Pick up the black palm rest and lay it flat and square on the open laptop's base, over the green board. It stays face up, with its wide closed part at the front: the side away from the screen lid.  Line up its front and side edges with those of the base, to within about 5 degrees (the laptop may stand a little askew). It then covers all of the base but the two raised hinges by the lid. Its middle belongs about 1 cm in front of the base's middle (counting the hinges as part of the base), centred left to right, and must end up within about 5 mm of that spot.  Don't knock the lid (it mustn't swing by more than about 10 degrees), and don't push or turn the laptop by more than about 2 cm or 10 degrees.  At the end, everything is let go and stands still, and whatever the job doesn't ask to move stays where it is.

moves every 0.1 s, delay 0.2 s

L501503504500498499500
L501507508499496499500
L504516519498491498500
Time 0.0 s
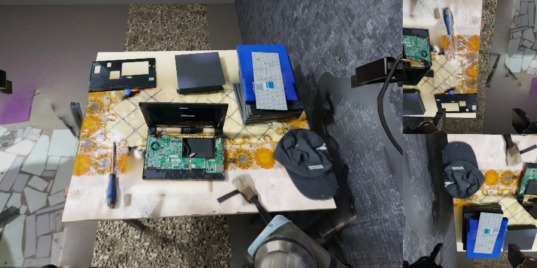C561 R584588329496589546400499494087 L406589321497589545400501492088

L505525528497488497500
L508539543496481496500
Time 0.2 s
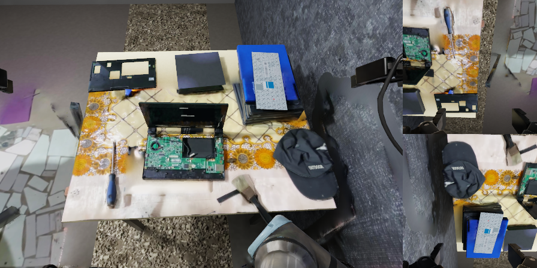C561 R584588329496589546400499494087 L406589322497589545400501491088

L511550555495476494500
L513561566493469492500
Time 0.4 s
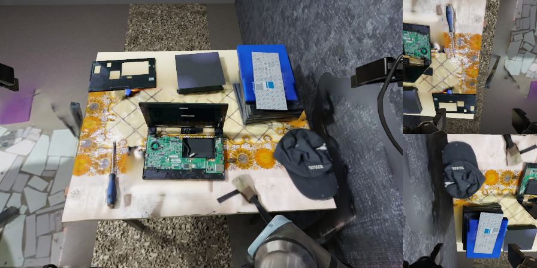C561 R584588329496589546400499494087 L407592325496590543401502486088

L515568574492463491500
L516573578491458490495
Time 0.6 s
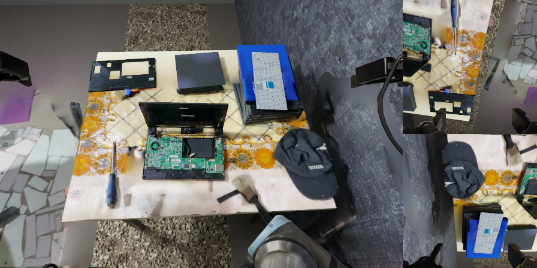C561 R584588329496589546400499494087 L408597331494591541403504477088

L516575581490455489495
L516577582490452488489
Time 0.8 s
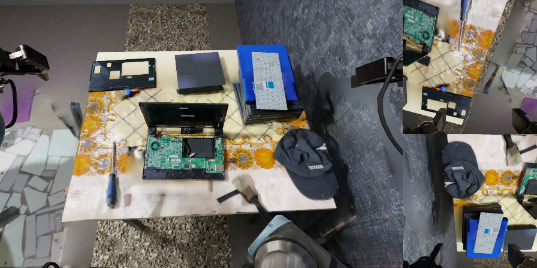C561 R584588329496589546400499494087 L410605339492593537407507463088

L516578582490451488489
L516579581489450488489
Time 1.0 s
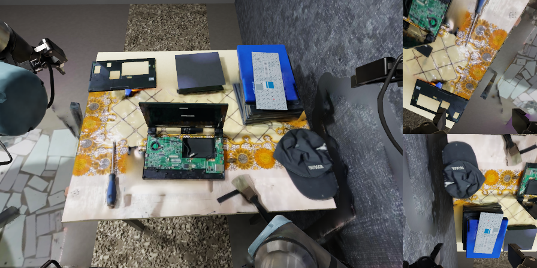C561 R584588329496589546400499494087 L412614349490594531416509446086

L516580581489450488490
L516581580489451488493
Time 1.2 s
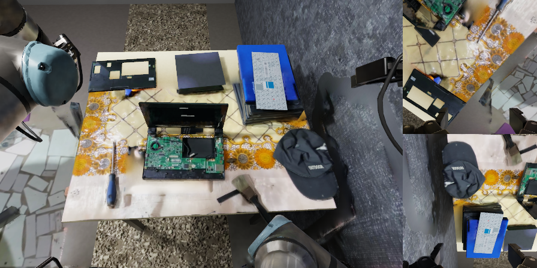C561 R584588329496589546400499494087 L414623359489596525429510430080

L516582580490452489494
L515583578491455489500
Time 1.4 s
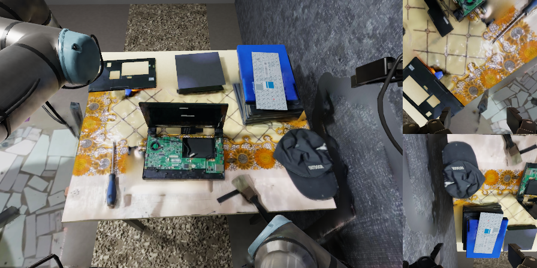C561 R584588329496589546400499494087 L415630366489597520441510420077

L515583577491458490500
L514581572492463491500
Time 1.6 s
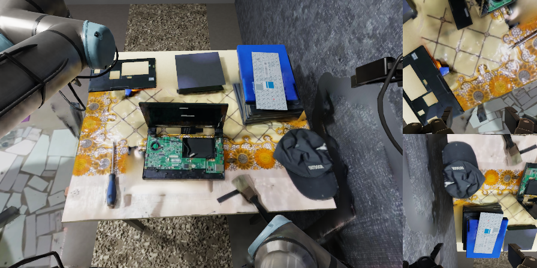C561 R584588329496589546400499494087 L418642378491599512464508407072

L513578568493468492500
L511572559494474494500
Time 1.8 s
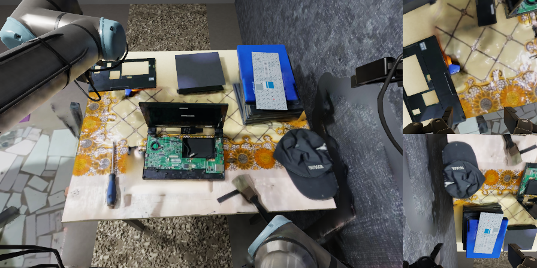C561 R584588329496589546400499494087 L420652388494600507482506402071

L510565552496480495500
L508556541497486497500
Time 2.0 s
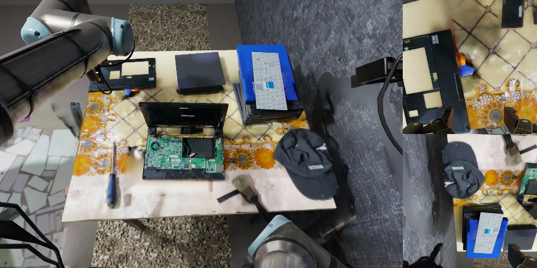C561 R584588329496589546400499494087 L421661396497600503496503400071

L506547534498492498500
L504536524499495499500
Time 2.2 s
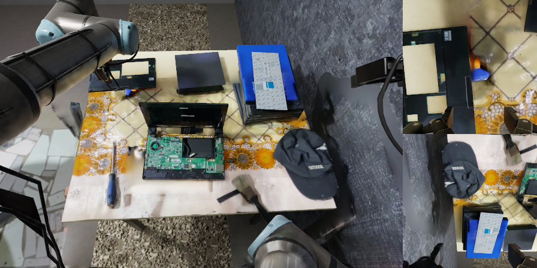C561 R584588329496589546400499494087 L422668401498600501503501400071

L503527518
L501518511
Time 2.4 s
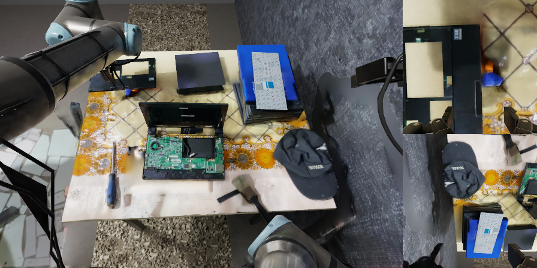C561 R584588329496589546400499494087 L423675407500600500509500400071

L501511507
L500506504
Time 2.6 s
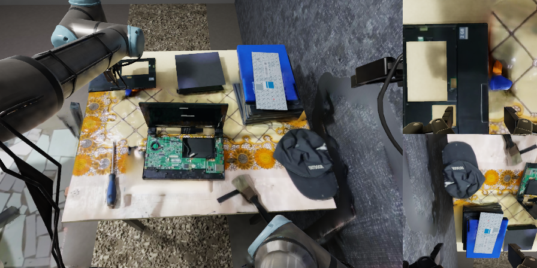C561 R584588329496589546400499494087 L424679409500600500510500401071

L500503502
hold
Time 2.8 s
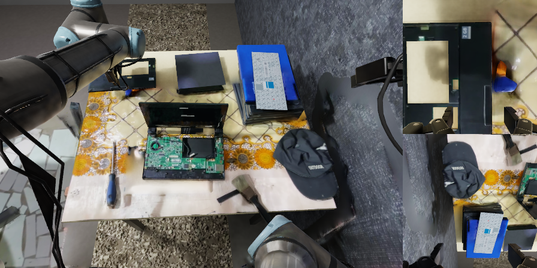C561 R584588329496589546400499494087 L424680410500600500511500401071

hold
hold
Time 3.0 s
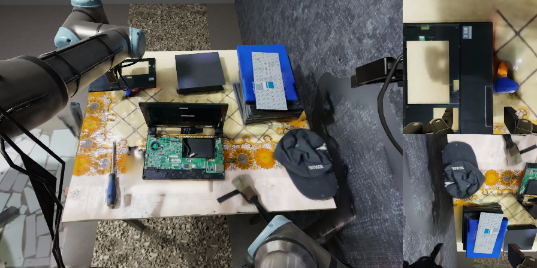C561 R584588329496589546400499494087 L424681410500600500511500401071

hold
L499503500
L499505499
L499510499
L499515498
L499518498
L499520498
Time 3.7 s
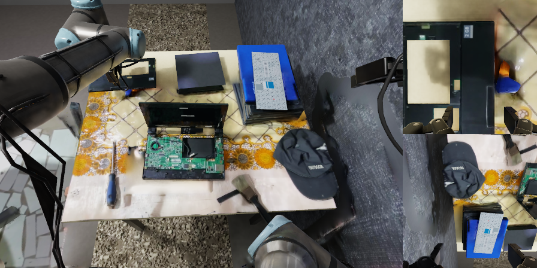C561 R584588329496589546400499494087 L424682410500600500511500401071

L499519498
L500518499
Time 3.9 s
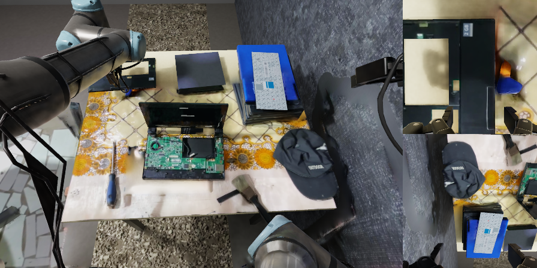C561 R584588329496589546400499494087 L424684410500600500511500401071

L500515499
L500513499
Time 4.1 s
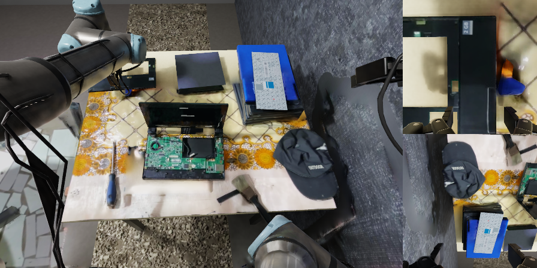C561 R584588329496589546400499494087 L424686410500600500511500401071

L500509499
L500507499
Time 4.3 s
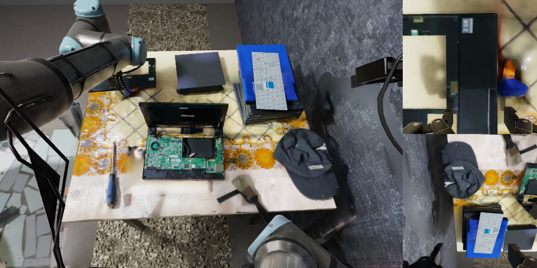C561 R584588329496589546400499494087 L424688410500600500511500401071

L500505499500500500460
L500504498500500500460
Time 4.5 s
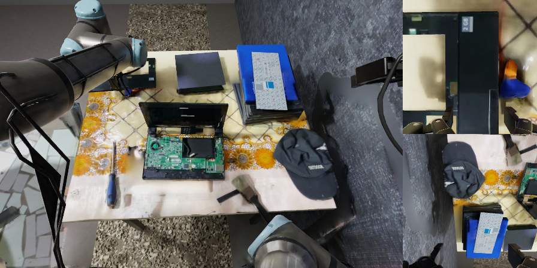C561 R584588329496589546400499494087 L424689410500600500511500401071

L500502498500500500460
L500502498
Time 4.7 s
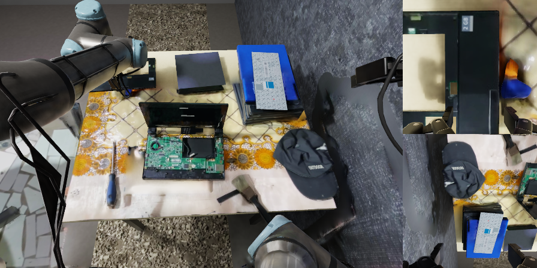C561 R584588329496589546400499494087 L424690410500600500511500401071

L500498499500500500460
L500496499500501500460
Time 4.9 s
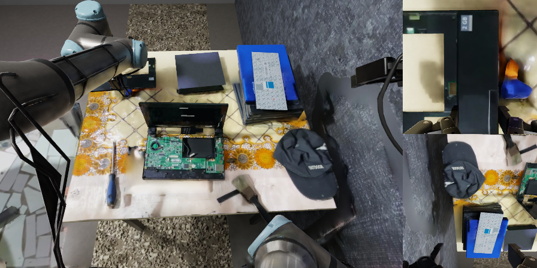C561 R584588329496589546400499494087 L424690410500600500511500401054

L500489499500501500460
L500483499500501500460
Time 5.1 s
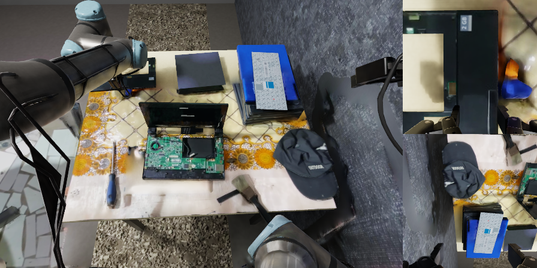C561 R584588329496589546400499494087 L424690410500600500511500401053

L500476499
L500472500
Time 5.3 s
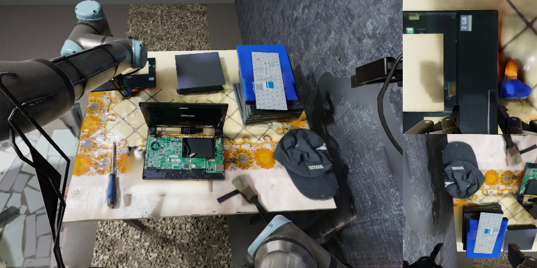C561 R584588329496589546400499494087 L424690410500600500511500401053

L500473500
L500475500
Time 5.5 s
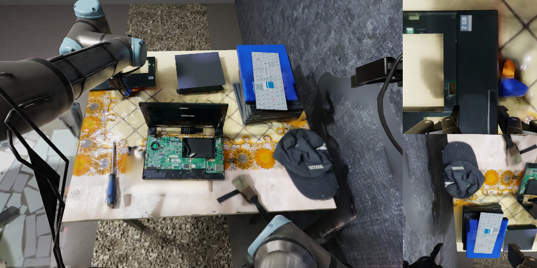C561 R584588329496589546400499494087 L424687410500600500511500401053

L500481500
L500486500
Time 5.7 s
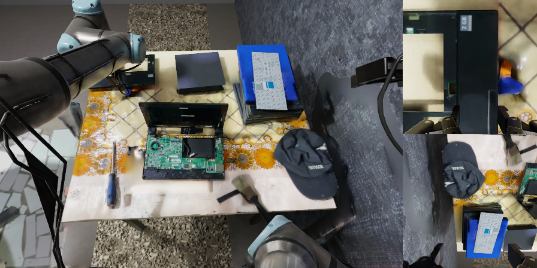C561 R584588329496589546400499494087 L424684410500600500511500401053

L500491500
L500494500
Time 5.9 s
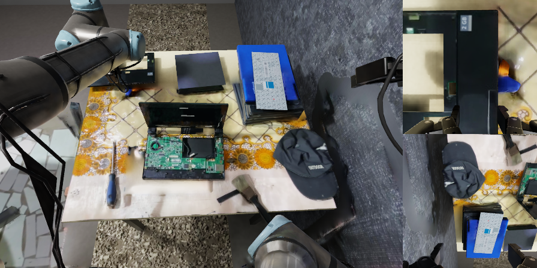C561 R584588329496589546400499494087 L424682410500600500511500401053

L500496500
L500498500
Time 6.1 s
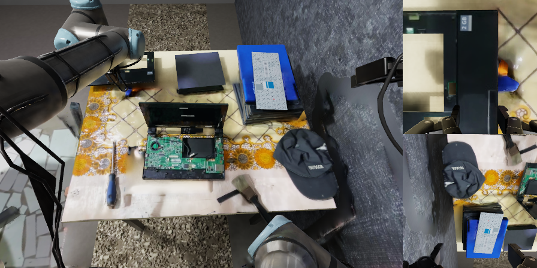C561 R584588329496589546400499494087 L424681410500600500510500401053

hold
hold
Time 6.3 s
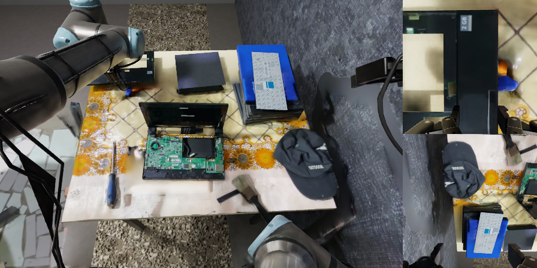C561 R584588329496589546400499494087 L424680410500600500510500401053

hold
hold
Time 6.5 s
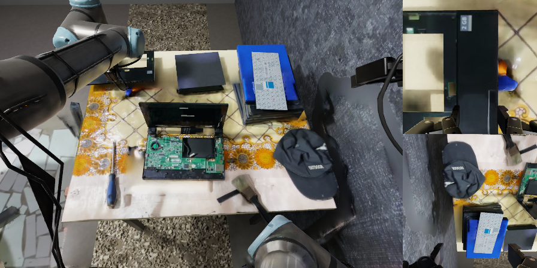C561 R584588329496589546400499494087 L424680410500600500510500401053

L502496497
L503491494
L507479487
L510468481
L517451470
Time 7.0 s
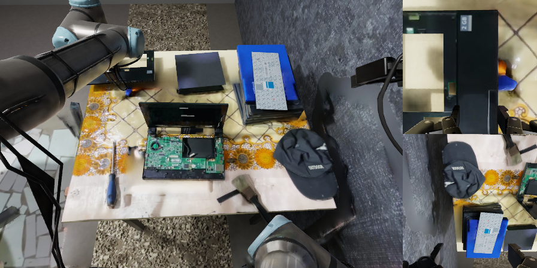C561 R584588329496589546400499494087 L424679410500600501510500401053

L522438460
L527428448
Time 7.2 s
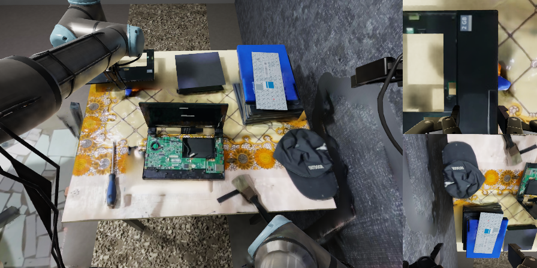C561 R584588329496589546400499494087 L425676408500600501510500401053

L530423438
L533424429499501500490
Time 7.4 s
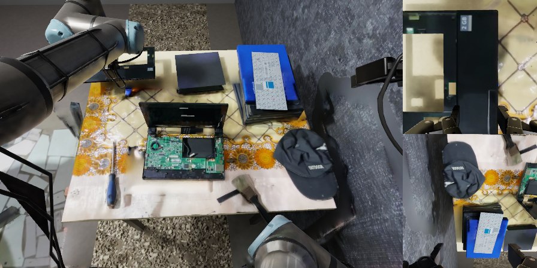C561 R584588329496589546400499494087 L427669403500600501510500401053

L535426422
L537433415500502500490
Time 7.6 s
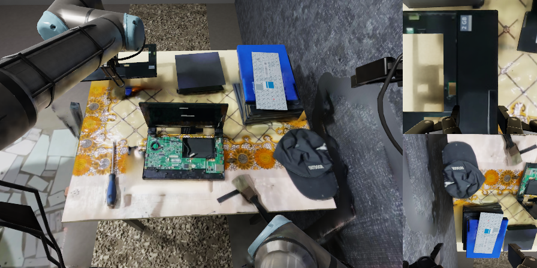C561 R584588329496589546400499494087 L430659397500600501510500401053

L538439409500503500490
L539448404500503500490
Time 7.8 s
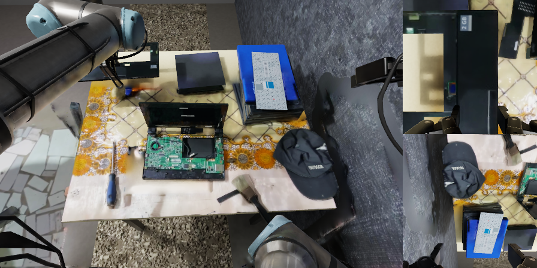C561 R584588329496589546400499494087 L435650388500600500510500400053

L539456400500503500490
L539466396500504500490
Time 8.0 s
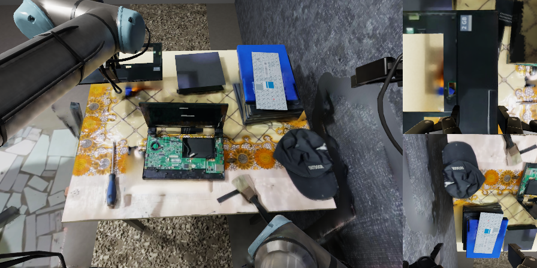C561 R584588329496589546400499494087 L439642377500600500509500400053

L539474394500504500490
L539483392500504501490
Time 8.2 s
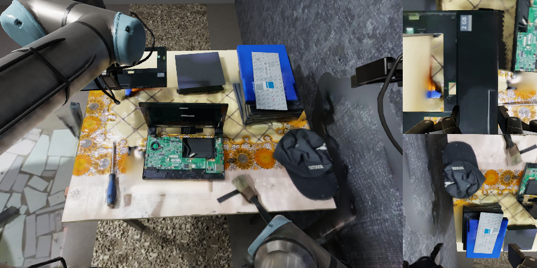C561 R584588329496589546400499494087 L443637368500600501508500400053

L539491391500504501490
L540503392500503501490
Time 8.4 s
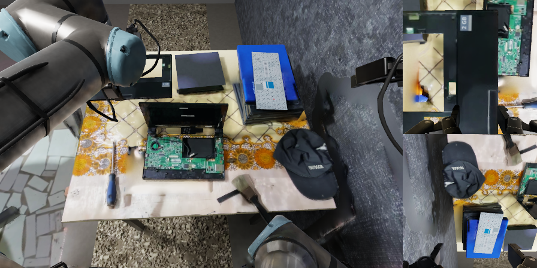C561 R584588329496589546400499494087 L448633356500600501506501400053

L541513394500503500490
L541529406
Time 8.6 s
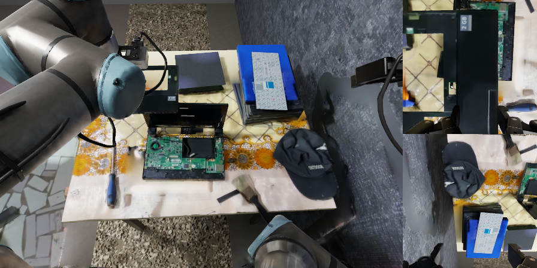C561 R584588329496589546400499494087 L454631340500600501504501400053

L541541417500503500490
L540559437
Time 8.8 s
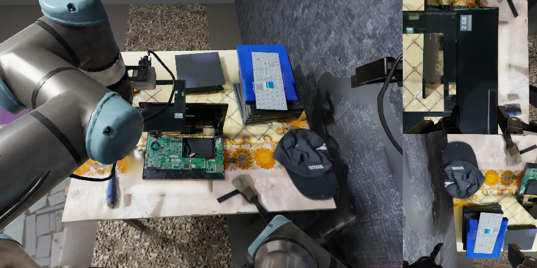C561 R584588329496589546400499494087 L458631330500600501503501400053

L538574454
L534583475
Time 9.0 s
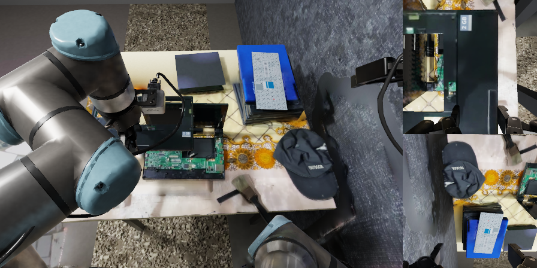C561 R584588329496589546400499494087 L463635319500600501502501400053

L530588491
L523584504
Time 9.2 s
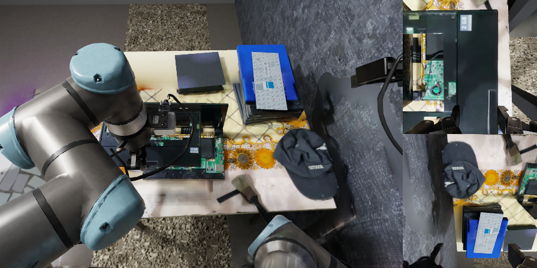C561 R584588329496589546400499494087 L469644311500600501501501400053

L518578512
L513565514
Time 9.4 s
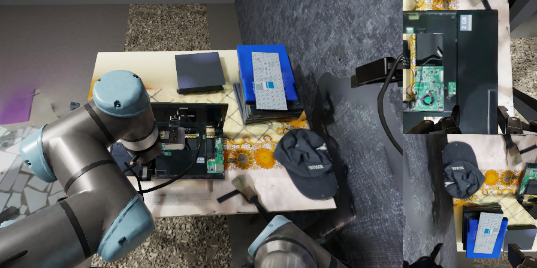C561 R584588329496589546400499494087 L473655309500600501501501400053

L510553514
L506541513
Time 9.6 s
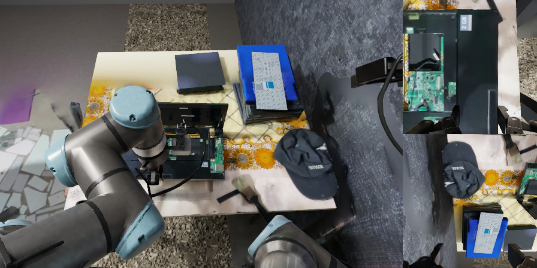C561 R584588329496589546400499494087 L475662310500600501501501400053

L504532511
L502522508
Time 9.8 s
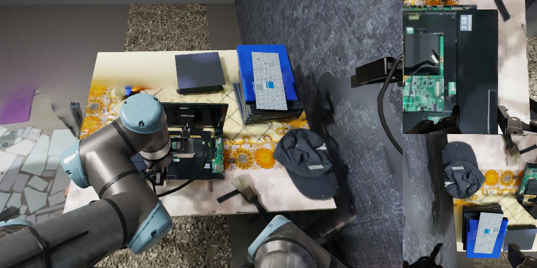C561 R584588329496589546400499494087 L477671312500600501501501400053

L501514505
L500508502
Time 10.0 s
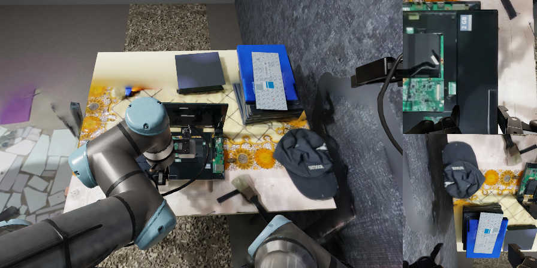C561 R584588329496589546400499494087 L478675314500600501501501400053

L500505501
L499503500
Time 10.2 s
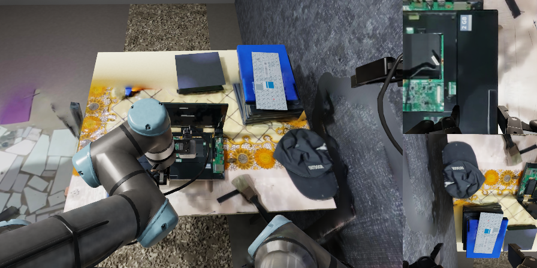C561 R584588329496589546400499494087 L478677314500600501501501400053

L499502500
hold
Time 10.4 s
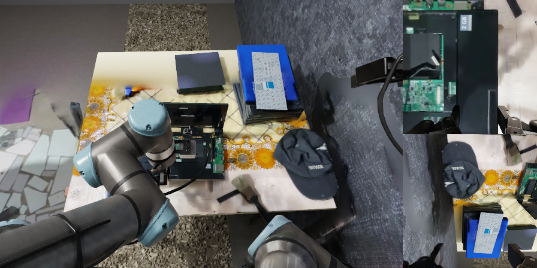C561 R584588329496589546400499494087 L478677315500600501501501400053

hold
hold
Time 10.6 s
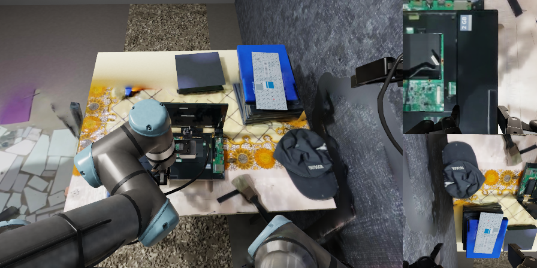C561 R584588329496589546400499494087 L478678315500600501501501400053

hold
L503500501
L507500502
L514502504
L520504507
L525506508
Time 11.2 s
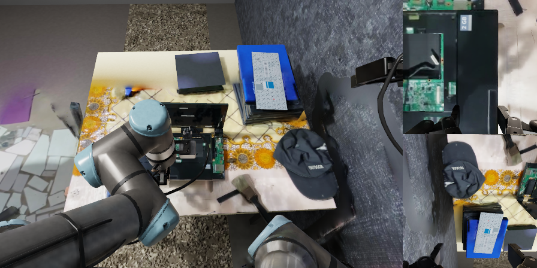C561 R584588329496589546400499494087 L478678315500600501501501400053

L527508509
L525510508
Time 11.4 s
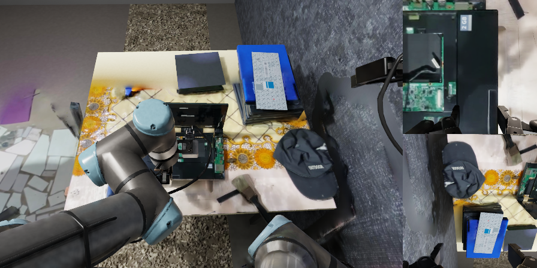C561 R584588329496589546400499494087 L480678315500600501501501400053

L522511507
L517512505
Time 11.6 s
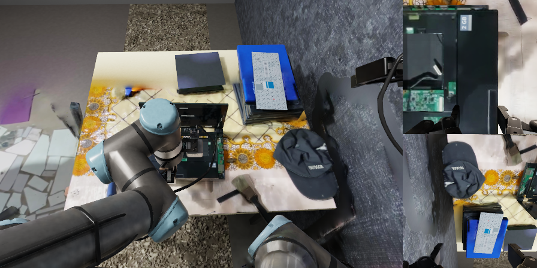C561 R584588329496589546400499494087 L483679316500600501501501400053

L512512504
L508512502
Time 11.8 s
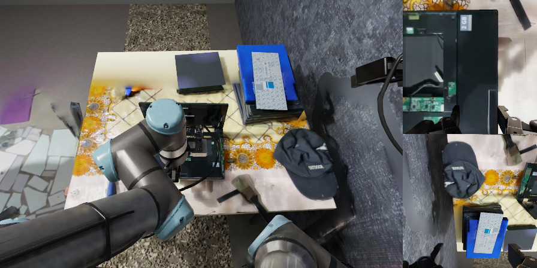C561 R584588329496589546400499494087 L485680317500600501501501400053

L505511501
L504510501
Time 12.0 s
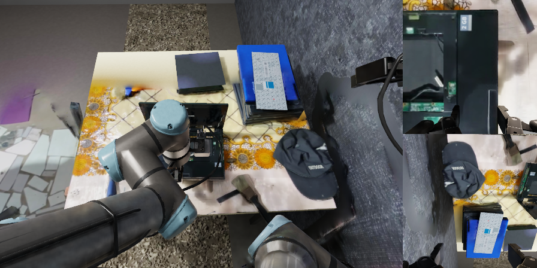C561 R584588329496589546400499494087 L487682318500600501501501400053

L502509500
L502507500
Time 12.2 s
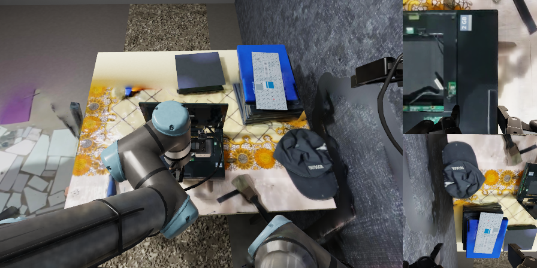C561 R584588329496589546400499494087 L488683318500600501501501400053

L501506500
L501504500
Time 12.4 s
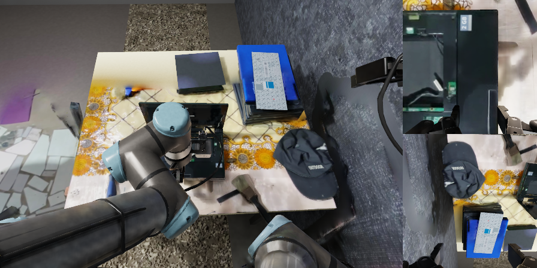C561 R584588329496589546400499494087 L488685318500600501501501400053

L501502500
hold
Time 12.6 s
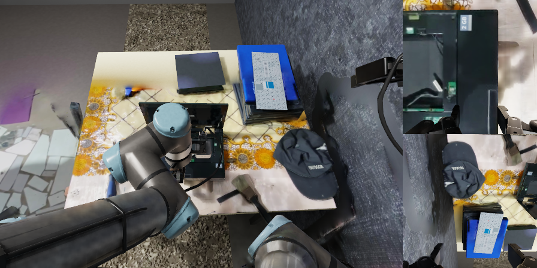C561 R584588329496589546400499494087 L488685318500600501501501400053

hold
hold
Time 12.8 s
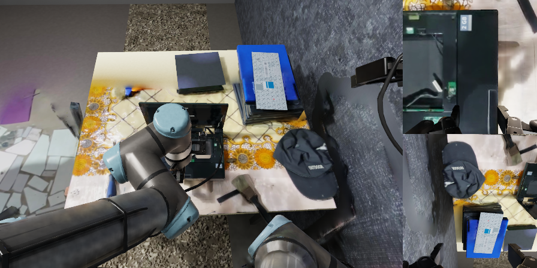C561 R584588329496589546400499494087 L488686318500600501501501400053

L501500500500501500517
L501500500500501500517
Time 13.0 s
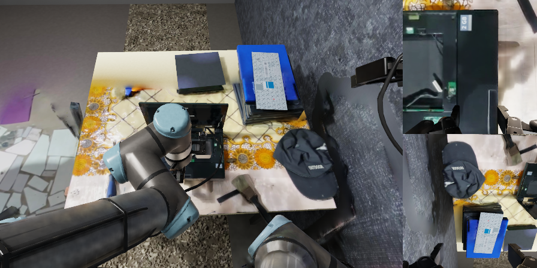C561 R584588329496589546400499494087 L488686318500600501501501400053

L501500500500501500517
L501500500500501500517
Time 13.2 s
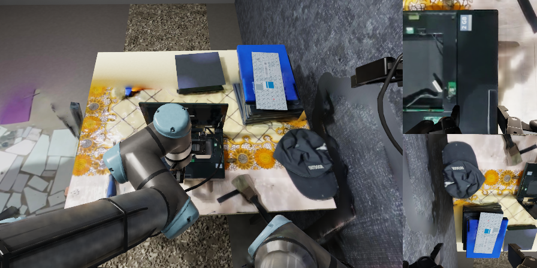C561 R584588329496589546400499494087 L488686318500600501501501400053

L501497499500500500514
L500495500
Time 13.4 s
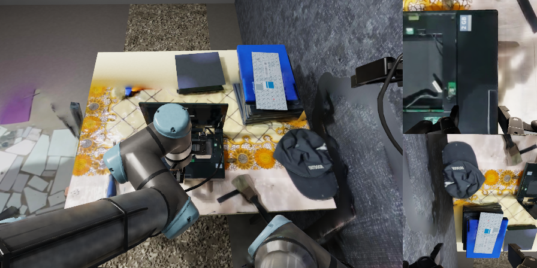C561 R584588329496589546400499494087 L488686318500600501500501400056

L500488500
L500480500
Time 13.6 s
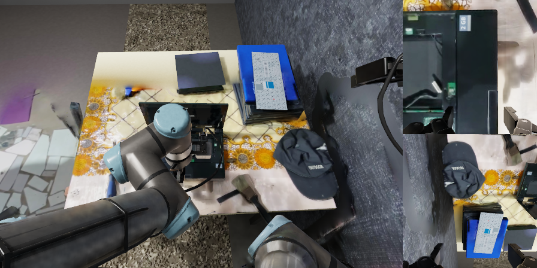C561 R584588329496589546400499494087 L488686318500600501500501400070

L498470500500500500512
L496462499500500500512
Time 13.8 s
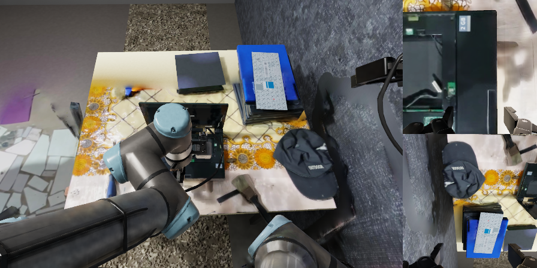C561 R584588329496589546400499494087 L488685318500600501500501400070

L491451499500500500518
L487443498500500500517
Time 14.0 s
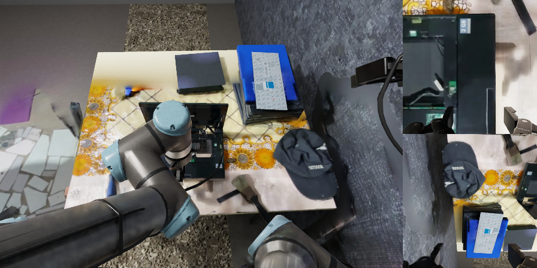C561 R584588329496589546400499494087 L488683318500600501500501400070

L479438497500500500507
L473435495501500500506
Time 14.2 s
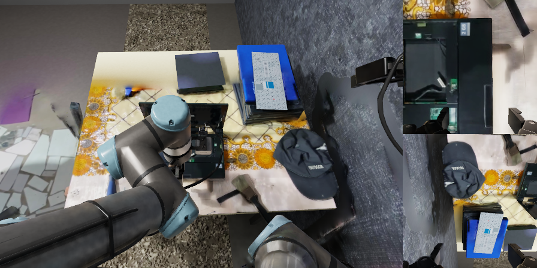C561 R584588329496589546400499494087 L487677318500600501500501400081

L470441494
L469448494
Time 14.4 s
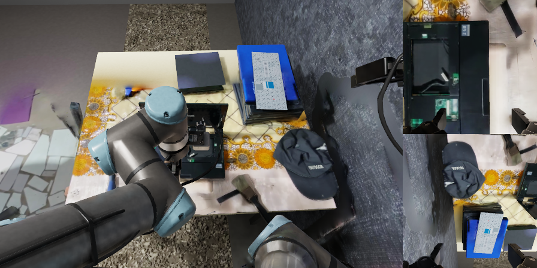C561 R584588329496589546400499494087 L485669317500600501500501400087

L474461495
L479471496
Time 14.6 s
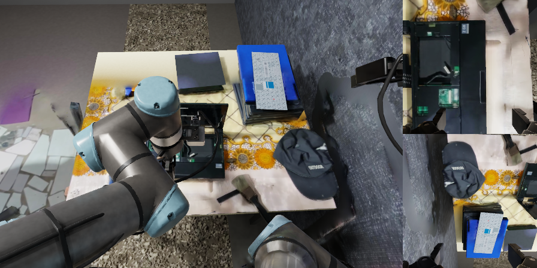C561 R584588329496589546400499494087 L482662317500600501500501400088

L486482498
L491489499
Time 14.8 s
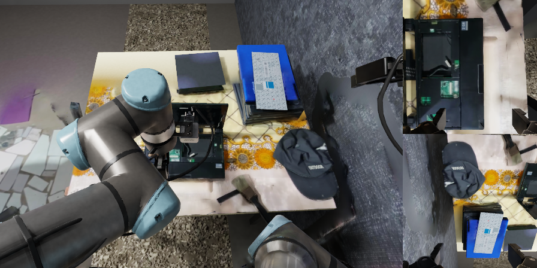C561 R584588329496589546400499494087 L478657316500600501500501400088

L495493500
L497496500
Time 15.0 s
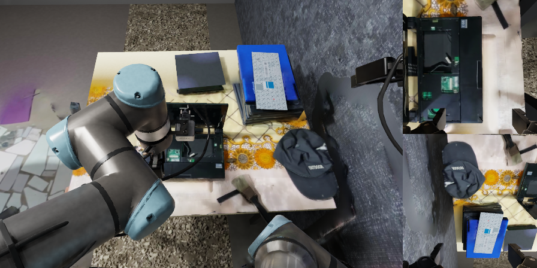C561 R584588329496589546400499494087 L477655316500600501500501400088

L498497500
L499498500
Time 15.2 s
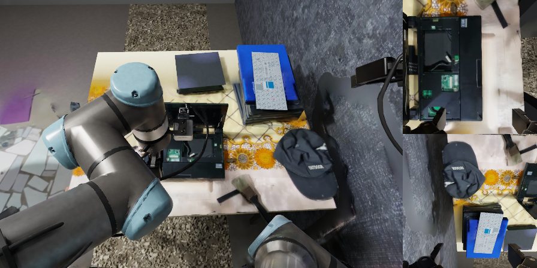C561 R584588329496589546400499494087 L476654316500600501500501400088

hold
hold
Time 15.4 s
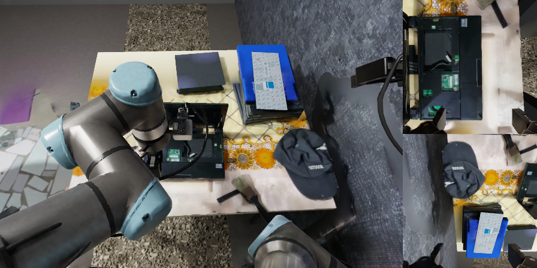C561 R584588329496589546400499494087 L476653316500600501500501400088

hold
hold
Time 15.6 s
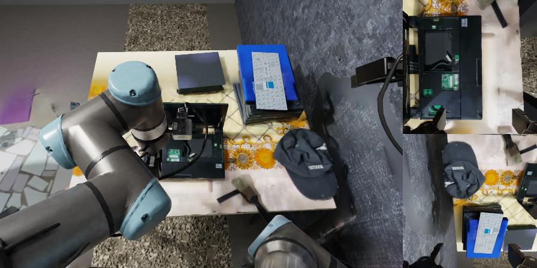C561 R584588329496589546400499494087 L476653316500600502500502400088

hold
hold
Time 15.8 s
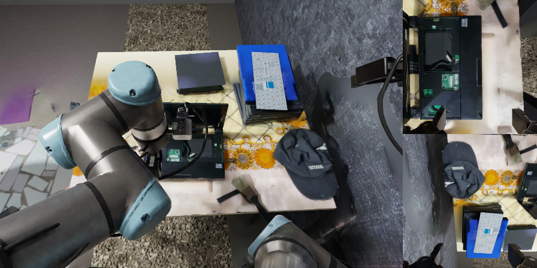C561 R584588329496589546400499494087 L476653316500600502500502400088

hold
hold
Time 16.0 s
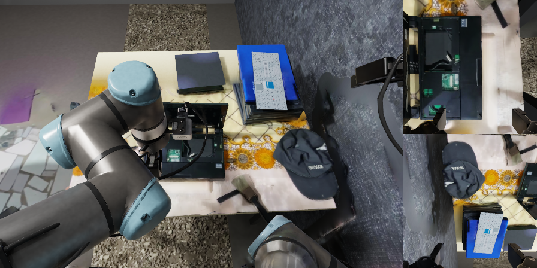C561 R584588329496589546400499494087 L476653316500600502500502400088

hold
hold
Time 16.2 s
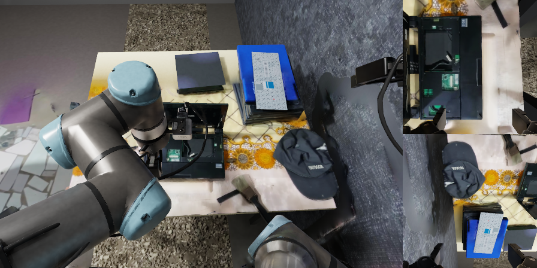C561 R584588329496589546400499494087 L476653316500600502500502400088

hold
hold
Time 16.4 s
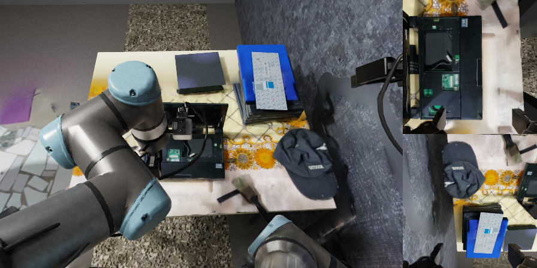C561 R584588329496589546400499494087 L476653316500600502500502400088

hold
hold
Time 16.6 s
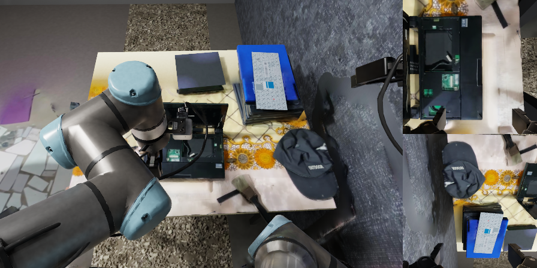C561 R584588329496589546400499494087 L476653316500600502500502400088

done
